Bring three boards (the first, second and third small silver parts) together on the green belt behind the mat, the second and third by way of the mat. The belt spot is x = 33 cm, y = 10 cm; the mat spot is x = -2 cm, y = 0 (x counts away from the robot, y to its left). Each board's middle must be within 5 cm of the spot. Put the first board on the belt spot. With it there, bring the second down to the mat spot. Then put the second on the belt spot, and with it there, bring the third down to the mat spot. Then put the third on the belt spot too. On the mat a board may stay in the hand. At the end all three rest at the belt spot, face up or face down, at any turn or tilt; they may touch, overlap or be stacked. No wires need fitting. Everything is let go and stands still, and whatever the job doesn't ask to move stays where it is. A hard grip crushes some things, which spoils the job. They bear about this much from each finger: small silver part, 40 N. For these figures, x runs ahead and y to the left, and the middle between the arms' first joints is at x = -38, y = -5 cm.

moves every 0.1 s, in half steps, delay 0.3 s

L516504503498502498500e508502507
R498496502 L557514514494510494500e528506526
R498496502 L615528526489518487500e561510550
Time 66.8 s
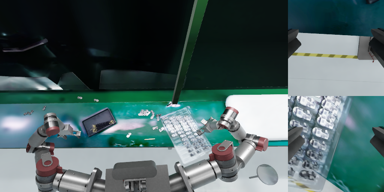C560 R599803364497594533572479566082e648761328 L367806344499600497600501506082e332759319

L664538531485526483500e591510570
L700540532487534483500e621502580
L719540527491538489500e645490580
L723538521498540496500e663476573
L713536518506538500500e671462556
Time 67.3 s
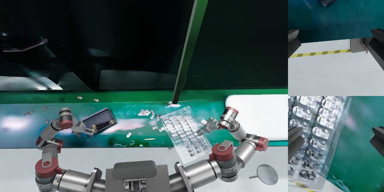C560 R599803364497594533572479566082e648761328 L399815349509599486599490488082e350759329

L691532519514536505500e666454535
L663526521520534507500e653450516
L633516523522528507500e630454501
L597506523520520505500e597462492
L557500516514512503500e557474494
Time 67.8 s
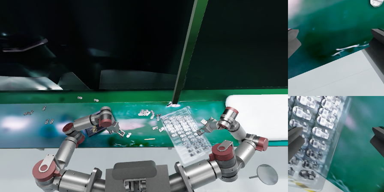C560 R599803364497594533572479566082e648761328 L450826354503599490589493456082e386753341

L519498509506506502500e522488497
L502496504
L498496502
L498496504
L496496504
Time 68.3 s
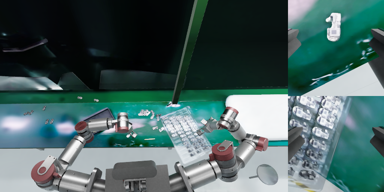C560 R599803364498594533572479566082e648761328 L464828357500600500584500446082e403747341

L496496502
hold
hold
hold
R494500504500498502500e496504502
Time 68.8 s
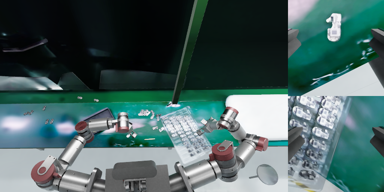C560 R599803364498594533572479566082e647762329 L464827357500600500584500446082e403746341

R473502516498496506500e483512511
R444506530495490512500e462524526
R415510544495484516500e441534536
R390516551493482518500e421540545
R372520554489476515500e398540551
R358526549487470513500e382536552
R347532540487466509500e369530547
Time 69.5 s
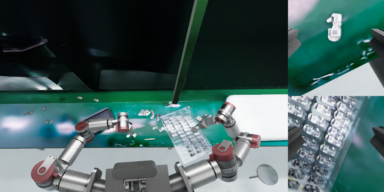C560 R584805372485595528566488574082e636767334 L464827358500600500584500446082e403746341

R342540525488462503500e359522541
R343544509490456495500e352510532
R350546492491452489500e350500522
R363546479493452483500e353490510
R380544468495452480500e364484499
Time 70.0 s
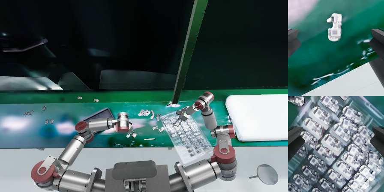C560 R548815382475596510538500592082e605773344 L464827358500600500584500446082e403746341

R402538463497452478500e378480492
R422530463502456476500e395478485
R442522468503464478500e415480482
R462516475503472484500e439484484
R479508487501484492500e467490490
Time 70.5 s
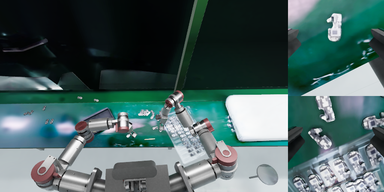C560 R521827375493600499496500600082e575771345 L464827358500600500584500446082e403746341

R490502493500494496500e486496497
hold
hold
hold
hold
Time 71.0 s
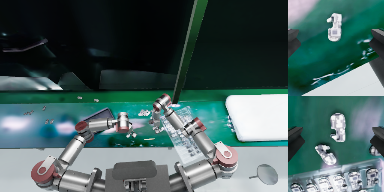C560 R516829372501600500483500599082e564769343 L464827358500600500584500446082e403746341

R500504500500498500462 L500506500500500498462
R500508502500498500462 L500512502500500498462
R500510502500500500472 L498514500500500500472
R500508500500500500491 L500510500500500500491
R500506500 L500510500
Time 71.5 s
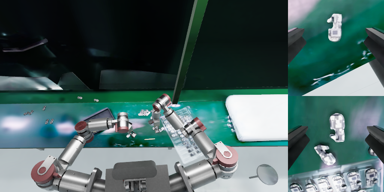C560 R516829372500600501482499598053e564769343 L464828358501600500584500446053e403747341

R500506500e491508487 L500510500
R500506500e489508485 L498508500
R498508496 L500508500e498492504
R498506498 L500508500e498490504
R500504498 L500504502
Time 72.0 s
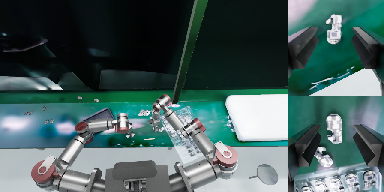C560 R516831373500600501482499598044e563769342 L464830358501600500584500446044e402748341

L500504500
R500504500 L500504500
R500504500 L500504500
R500504500 L500506498
R500504500e491506489 L500506500
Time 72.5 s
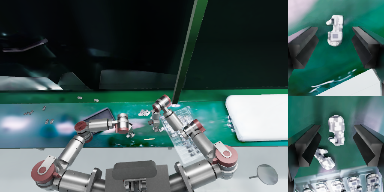C560 R515831372500600501482499598044e562770340 L464832358501600501584500446044e402747341

R500504500e491506487 L498506500
R500506496 L500506500
R500504498 L500506500
R500504500 L500504498e498490504
L500506498e498490504
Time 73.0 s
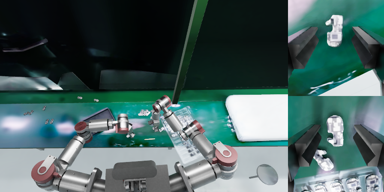C560 R516833372500600501482499598044e562771339 L464833358501600500584500446044e402747341

R500504500 L500504502
hold
hold
hold
hold
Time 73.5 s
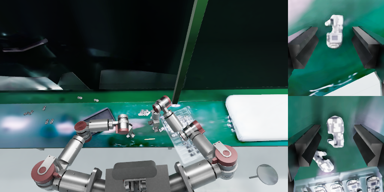C560 R515833372500600501482499598044e562771339 L464834358501600501584500446044e402747341

R500502500500500500494 L498498500500500500494
R500504500500500500494 L500496500500500500494
R500502500500500500487 L500498500500500500487
R500502498498500500487 L500500500500500500487
R500500500500500500487 L500500500500500500487
R500500500500498500487 L500500500500500500487
R500502498500500500487 L500500500500500500487
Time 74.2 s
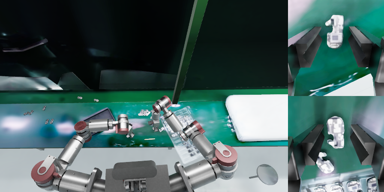C560 R515834373500600500482500598030e562772339 L464834358501600501584500446030e402747341

R500500500500500500487 L500500500500500500487
R500494500500500500487 L500492500500500500494
R500486500500500500494 L500486500500500500494
R500480500500500500494 L500480500500500500494
R500476500500500500494 L500476502500500500504
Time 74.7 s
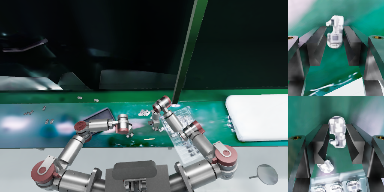C560 R515833373500600501482499598022e562771339 L463833358501600501584500446022e402746341

R498474502500500500504 L500474502
R498472502 L500472500
R498482500 L502484500
R500494500e492500493 L502494502
Re495504492
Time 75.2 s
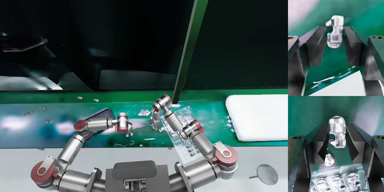C560 R516828372501600501482500598022e561770340 L463828358500600500584500446022e402744342

hold
hold
hold
L511500519502496494500e496504500
L533498574509490481500e488512501
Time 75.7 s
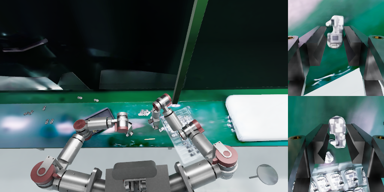C560 R515827373500600501482499598022e560769340 L463827358500600501584500446022e401744342

L546494651522484467500e476522500
L527490720533478462500e468534498
L476490763542474465500e460540495
L411496773548472475500e456544493
L355508749547476491500e458542491
L330520697538480503500e465536490
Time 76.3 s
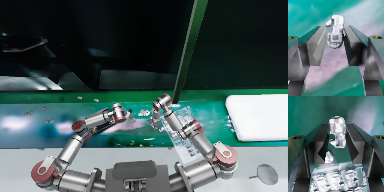C560 R515827373500600501482499598022e560769340 L470824402526593526589488456022e396749342

L345524636530484508500e472528492
L397520573518490507500e480518493
L456512525506498504500e494508498
L492504505
hold
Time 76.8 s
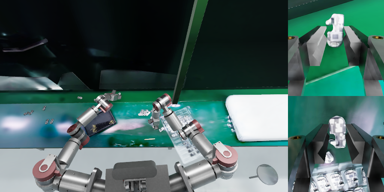C560 R515827373500600501482499598022e560769340 L434827448519580557595500468022e388757340

hold
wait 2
L500508500e502502498
L500524500e508508497
L500528498e508508495
L502518498e504504496
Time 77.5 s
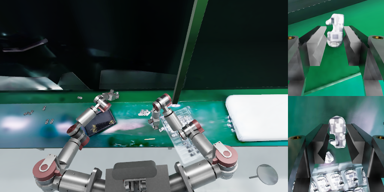C560 R515827373500600501482499598022e560769340 L433827448519580557595500468022e387758340

L500506500
hold
hold
hold
L500498500500500500522
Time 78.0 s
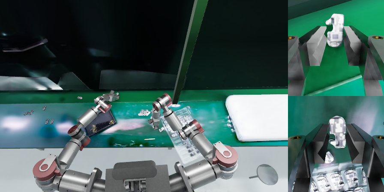C560 R515827373500600501482499598022e560769340 L433831448519580557595500468022e388758339

L500498500500500500522
L500496500500500500516
L500492500
L500484498
L500478500
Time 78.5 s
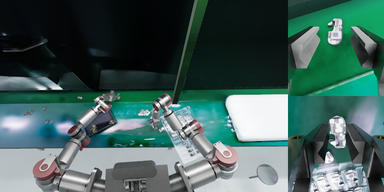C560 R515827373500600501482499598022e560769340 L434831448519580557595500468042e388758339

L498476502
L498474502
L498484502
L500494502
hold
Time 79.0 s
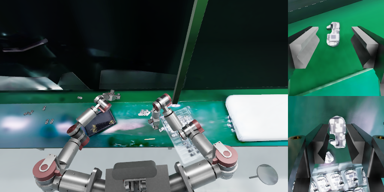C560 R515827373500600501482499598022e560769340 L434826448519580557594501467042e387757340

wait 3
R480502499502500502500e494500498
R435506490505504508500e477496486
R381510476509508515500e456494473
R344510459513510519500e444490464
R337504445511510521500e443488460
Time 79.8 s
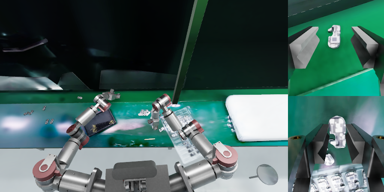C560 R510828372498600502484498599022e557768338 L434825448519580557594501467042e387757340

R360500442509506519500e450488463
R408498460505502512500e468492476
R461498481e487496489
R492500495
hold
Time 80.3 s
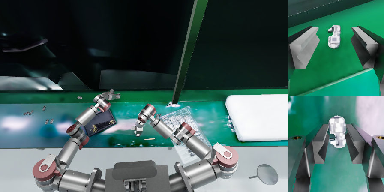C560 R476829360483598511493488599022e547767331 L434825448519580557594501467043e387757340

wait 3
R500506500e502504498
R500520500e504510496
R498524500e504510494
R500514500e502506496
R500504500
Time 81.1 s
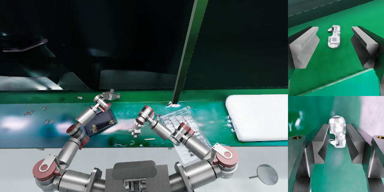C560 R474830360482598511493487599022e545766329 L434825448519580557594501467043e387757340

hold
hold
hold
R500500500500500500522
R502498500500500500522
R502496500500500500516
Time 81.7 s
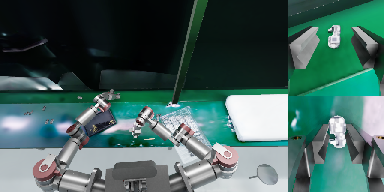C560 R474832360482598511494487599022e546767329 L434825448519580557594501467043e387757340

R500494500
R500484500
R500478500
R500474500
R500474500
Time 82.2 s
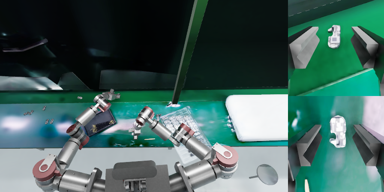C560 R475831360483598511493488599043e545767329 L434825448519580557594501467043e387757340

R498484502
R498494502
hold
hold
hold
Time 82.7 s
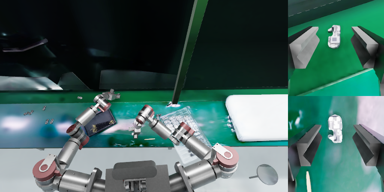C560 R475827361483598512494487599043e546765331 L434825448519580557594501467043e387757340

R512500507500496500500e509504509
R544500525500488496500e532508528
R589502544501476492500e561512550
R631504551501464488500e590516566
R663508547497458484500e610514568
R678512532495454480500e618510560
R675514516493456478500e615506548
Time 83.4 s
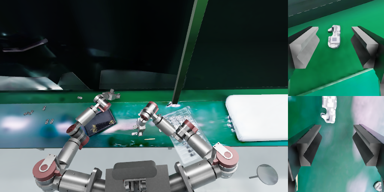C560 R490826367485598509474487596043e556767338 L434825448519580557594501467043e387757340

R650512502493466482500e596502533
R598506499495480488500e565502518
R542504501498492494500e528500506
R510500501
R500500500
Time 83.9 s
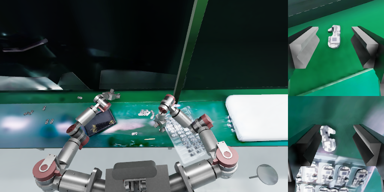C560 R528829369500600501441499581043e578769349 L434825448519580557594501467043e387757340

hold
hold
L515500489498504502500e504498500
L557500460494516506500e516490503
L608498421487534511500e534482504
L643500377481552517500e550472505
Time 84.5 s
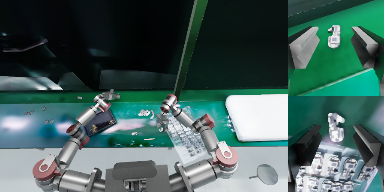C560 R528829369500600501441499581043e581769350 L434826447519580557594501467043e388756340

L657500334478564523500e560466502
L646502301476572528500e564462498
L615506281476578534500e569458495
L577506279475578536500e567458490
L536506294477574539500e561460488
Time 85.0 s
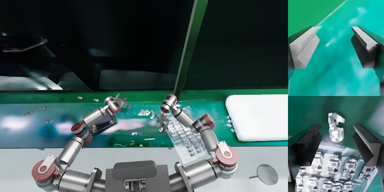C560 R528829369500600501441499580043e581769350 L467827412524592530567507426043e399750341

L504504326482564535500e553466488
L487500371486548527500e537476488
L485500425491528517500e523486492
L494500472495512508500e512492495
L498500494
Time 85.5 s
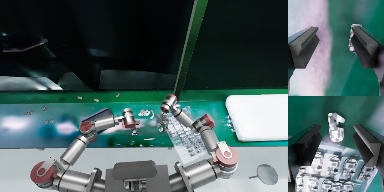C560 R528829369500600501441500580043e581769350 L475829363503600502510502401043e412741339

hold
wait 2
R500504500 L500502502
R500508498 L502506502
R502508498 L502508502
R502508500 L502508502
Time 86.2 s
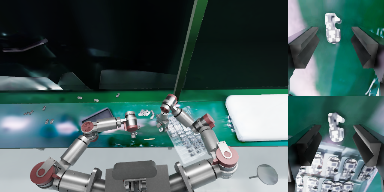C560 R529829369500600501441500580043e581769350 L474829360500600500505500400043e415740338

R500506500e493516485 L500508502
R500506498e491518483 L500508500e496492504
R498508494 L500506500e496488504
R500506498 L500502504
R500504500 L500504502
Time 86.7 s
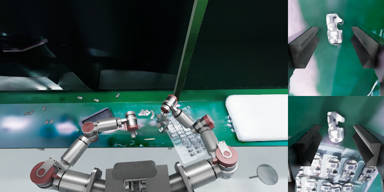C560 R529831369500600501441499580043e581770348 L474831360500600500505500400043e415740337

R500504500 L500506500
R500506500 L500506500
R500506500e493514485 L500504500
R500504500e491514485 L500506500
R500506496 L500506502
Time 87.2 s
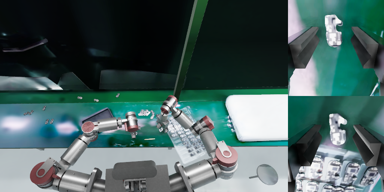C560 R529832369500600501440500580043e580772347 L475832360500600500505500400043e416739338

R500506498 L500506500e498488504
R500506498 L500506500e498486504
R500504498 L500502504
hold
hold
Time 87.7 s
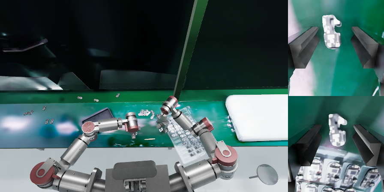C560 R529833369501600501440500580043e579774345 L474834360500600500505500400043e416739337

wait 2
R500500500498500502494 L500500500500500500494
R500500500498500502494 L500500500500500500494
R500500500500500500487 L500500500500500500487
R500500500500500500487 L500500500500500500487
R500500500500500500487 L500500500500500500487
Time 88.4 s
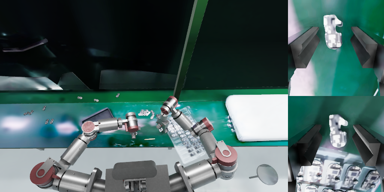C560 R529834369500600500440500580038e579774345 L474834360500600500505500400038e416738338

R500500500500500500487 L500500500500500500487
R500500500500500500487 L500500500500500500487
R500500500500500500487 L500500500500500500488
R500500500500500500494 L500500500500500500494
R500500500500500500494 L500500500500500500494
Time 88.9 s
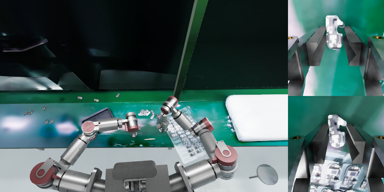C560 R528833369500600501440499580023e579774345 L475834360500600500504500400022e416738338

R500492500500500500494 L500492500500500500494
R500486500500500500504 L500486500500500500504
R500480500 L500480502
R500476502 L500476502
R500474502 L500474500
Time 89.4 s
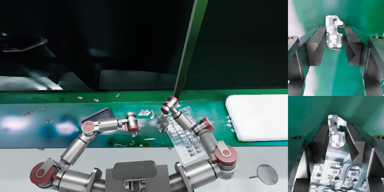C560 R529833369500600500440500580022e579773345 L474833360500600500504500400022e416737338

R500474502 L500472500
R500484502e490498497 L500482502
R500494500e492504493 L502494502
hold
Le496490504
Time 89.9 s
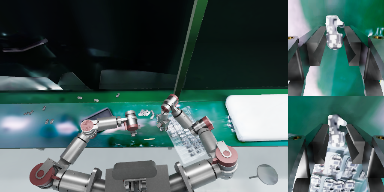C560 R529827369500600500440500580022e578771347 L474827360500600500504500400022e416734338

Le494490504
hold
hold
hold
hold
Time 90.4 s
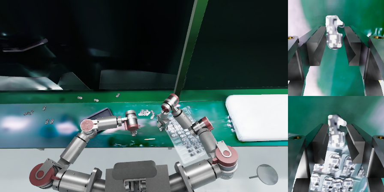C560 R529827369500600500441500580022e577771346 L475827360500600500505500400022e415734339

L505500518502490494500e490502505
L517502573509470483500e475512510
L518504644518444471500e463526514
L498502702525422462500e449540515
L454502741527410458500e437548514
L399504754527408460500e433550510
L354508737526412466500e435550506
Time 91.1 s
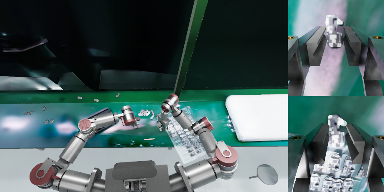C560 R529827369500600500440500580022e577771346 L478826387517597516542507410022e409738341

L335510695524424474500e440544502
L348512638519444481500e448536499
L399508577513468489500e464524498
L456506529504488496500e484510499
L490504505
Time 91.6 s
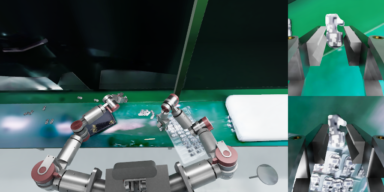C560 R529827369500600500440500580023e577771346 L445826443520583552593501463022e395748342

hold
hold
hold
L502508500e504504498
L500528500e513512493
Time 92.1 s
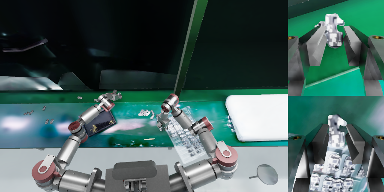C560 R529827369500600500440500580023e577771346 L439828446518582554595500468022e392750342

L502530500e517512493
L502520498e508508497
L502506498
hold
hold
hold
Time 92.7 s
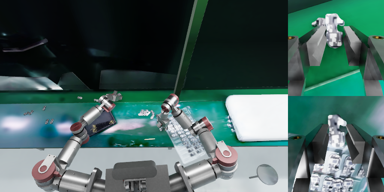C560 R529827369500600500440500580023e577771346 L439832446518582555595500468022e394751341

hold
L500498500500500500522
L500498500500500500522
L500496500500500500516
L500494500
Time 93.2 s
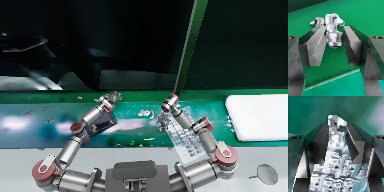C560 R529827369500600500440500580023e577771346 L440832446519582554595500468027e394751341

L500484502
L500476500
L500472502
L498474502
L500484502
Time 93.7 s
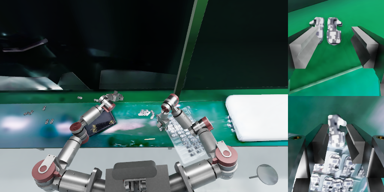C560 R529827369500600500440500580023e577771346 L440830446518582554595500468043e393751342

L498494502
hold
hold
hold
hold
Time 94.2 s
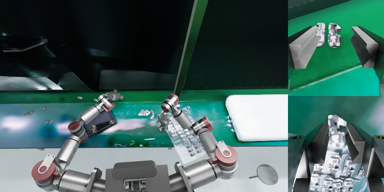C560 R529827369500600500440500580023e576771346 L440827446518582554595500468043e391749342

R486500501500504502500e492500497
R450502503502514506500e470498492
R404504502505528510500e445496482
R366504493505536514500e424492471
R347504484505540516500e410488462
R343504473505542516500e407486452
R350504462503538516500e413484446
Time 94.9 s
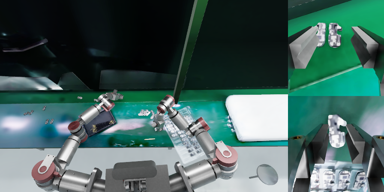C560 R512828369494600503458495591023e567771342 L440827446518582554595500468043e391749343

R371502455503530514500e425484449
R401502459503522510500e443486456
R440500472502512506500e464490472
R475498486e485494487
R494498498
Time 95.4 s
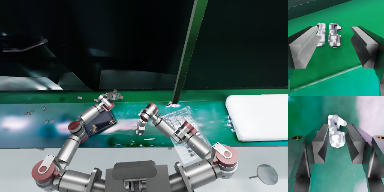C560 R478829362483598510492488599023e549768332 L440827446518582554595500468043e391749343

hold
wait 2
R500508500e500502498
R500522500e502508494
R500524500e502508494
R500514498e500504498
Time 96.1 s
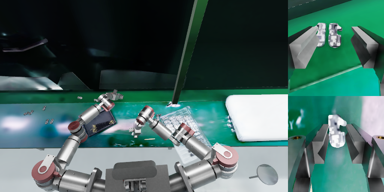C560 R475829360482598511494488599023e546767329 L440827446518582554595500468043e391749343

R500504498
hold
hold
hold
R500500500500500500522
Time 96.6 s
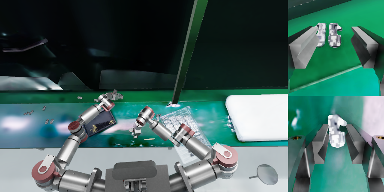C560 R475832360482598511494487599022e546768329 L440827446518582554595500468043e391749343

R500498500500500500522
R500496500500500500516
R500494502
R500484502
R500478500
R500474500
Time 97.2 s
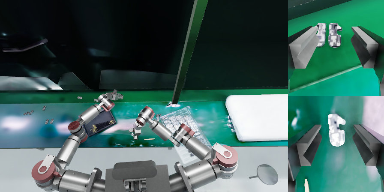C560 R475832360482598511494487599043e546767329 L440827446518582554595500468043e391749343

R500474500
R498484500
R498494500
hold
hold
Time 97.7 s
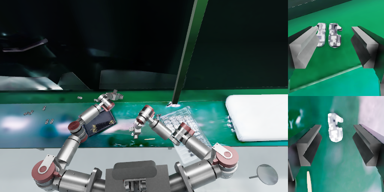C560 R475827360482598511494487599043e546766330 L440827446518582554595500468043e391749343

R510496501498502500500e504500504
R536488496494504498500e519506517
R571480491490504495500e540514531
R607476485488504493500e559520540
R636480477489502487500e573524541
R652486472491500483500e578522539
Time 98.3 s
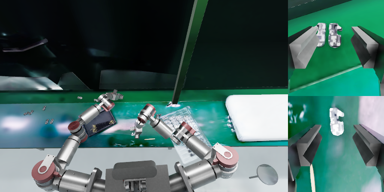C560 R482824359483598508495491599043e550767333 L440827446518582554595500468043e391749343

R652492472495498480500e574520533
R634496477497496482500e563516524
R587498486499496488500e541510513
R536500496e518504505
R508502501
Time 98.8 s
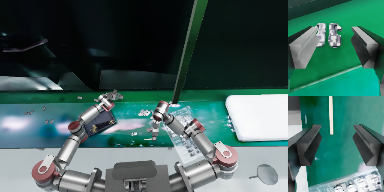C560 R517820351497600501494499600043e565771341 L440827446518582554595500468043e391749343

hold
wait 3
L521500485498506502500e504498500
L572500443491524507500e518488501
L626500384485548517500e538476501
L660500324476568524500e556466500
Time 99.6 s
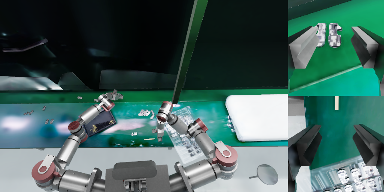C560 R521820351500600501493499600043e569772342 L441826445518582554594500467043e393748342

L653504276472582532500e569456495
L621504246472590536500e569454491
L567506246471592540500e565456486
L517504275475582540500e561458484
L490498327480564535500e547466485
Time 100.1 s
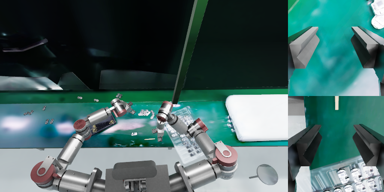C560 R522820351500600501493499600043e569772342 L474828397520596521554507416043e404741342

L483496397488540523500e531480488
L493498461495514508500e510492497
L499500492
hold
hold
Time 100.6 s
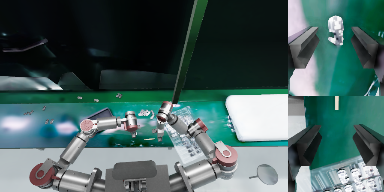C560 R522820351500600501493499600043e569772342 L474829359500600500507500400043e415734339

hold
L502510502e504506496
L504528506e511516493
L502532506e511518491
L500520500e506510494
L500506498
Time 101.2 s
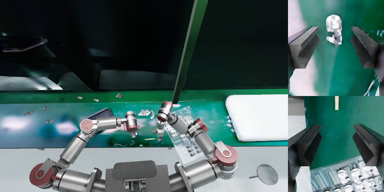C560 R522820351500600501493499600043e569772342 L475831360500600500507500400043e415734339

hold
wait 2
L500502500500500500494
L500502500500500500494
L500502498500500500487
L500500500500500500487
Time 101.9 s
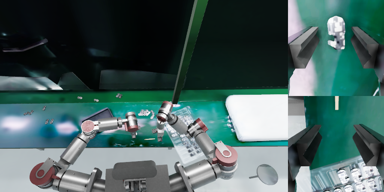C560 R522820351500600501493499600043e569772342 L475833361500600500507500400042e416736338

L500500500500500500487
L500500500500498500487
L500500500500500500487
L500500500500500500488
L500494500500500500494
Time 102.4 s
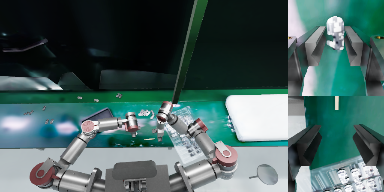C560 R522820351500600501493499600043e569772342 L475834361500600500507500400023e416736338

L500486500500500500494
L500480500500500500494
L500476502500500500504
L500474502
L500472502
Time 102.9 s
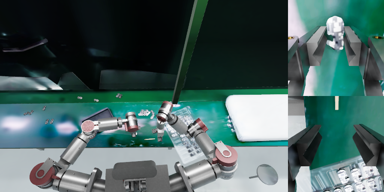C560 R522820351500600501493499600043e569772342 L475832360500600500507500400022e416735338

L502482502e502480502
L502494500e502486500
hold
hold
hold
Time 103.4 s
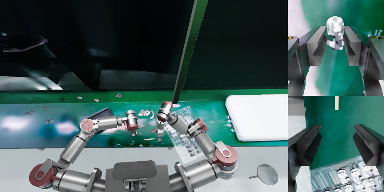C560 R522820351500600501493499600043e569772342 L475827360500600500507500400022e415732339

L505500520502492496500e496504502
L519502571511470485500e483514507
L525502640520444471500e467528512
L505502699525424464500e455540513
L464502736527412460500e447550512
L417504745529410460500e439554510
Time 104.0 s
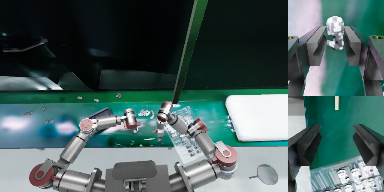C560 R522820351500600501493499600043e569772342 L479827375510599509529506404022e412735340

L374508728528416464500e437554508
L353510689526428472500e444548502
L362512637519446481500e456536499
L409512578511468491500e476522498
L462506528504488496500e492508499
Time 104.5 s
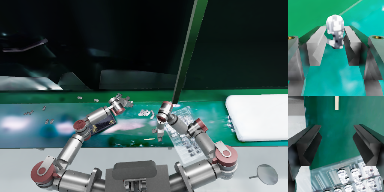C560 R522820351500600501493499600043e569772342 L458826434522585548589503455022e400745342

L492502503
hold
hold
hold
hold
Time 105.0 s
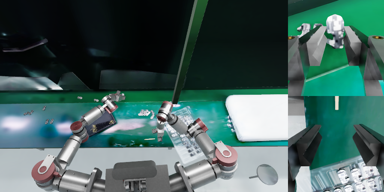C560 R522820351500600501493499600043e569772342 L446827444518582555594501467022e395749342

L500510500e510502497
L500528500e518510493
L500532500e521512491
L502518498e514506495
L504506498
L502500498
hold
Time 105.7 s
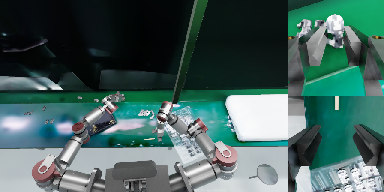C560 R522820351500600501493499600043e569772342 L445832445518582555595501468022e397751341

hold
hold
hold
L500500500500500500540
L500498500500500500540
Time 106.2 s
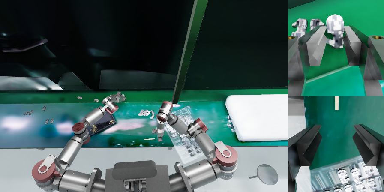C560 R522820351500600501493499600043e569772342 L447831444519581555594500467022e397751341

L500496500500500500540
L500494500500500500531
L498486498500500500519
L498478496500500500509
L492474493
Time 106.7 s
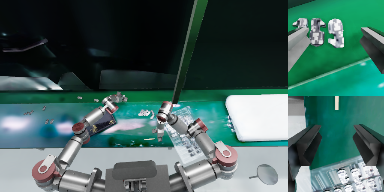C560 R522820351500600501493499600043e569772342 L446831444519582555595500467074e396751341

L493472489
L490480493
L491482491
L493480485
L491478485
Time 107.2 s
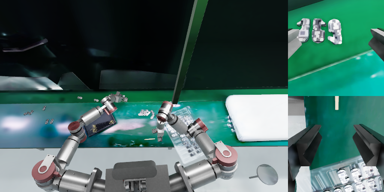C560 R522820351500600501493499600043e569772342 L446826441519582554594500467081e390750342

L493486491
L494494498
hold
hold
hold
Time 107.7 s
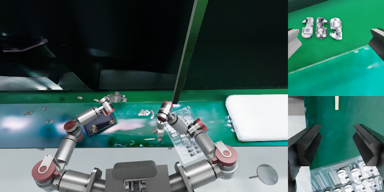C560 R522820351500600501493499600043e569772342 L445822439519582554594500467081e385749343

hold
hold
hold
hold
hold
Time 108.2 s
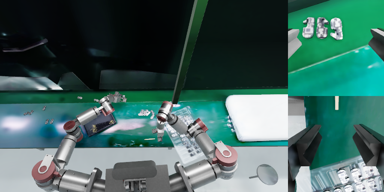C560 R522820351500600501493499600043e569772342 L444822439519582554595500467081e384749343

hold
hold
hold
hold
hold
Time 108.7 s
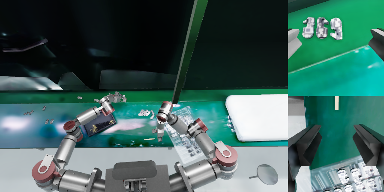C560 R522820351500600501493499600043e569772342 L444822439519582554595500467081e384749343

hold
hold
hold
hold
hold
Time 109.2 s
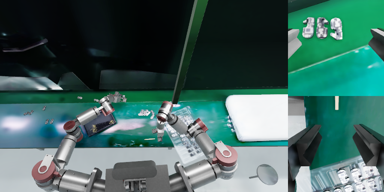C560 R522820351500600501493499600043e569772342 L444822439519582554595500467081e384749343

done
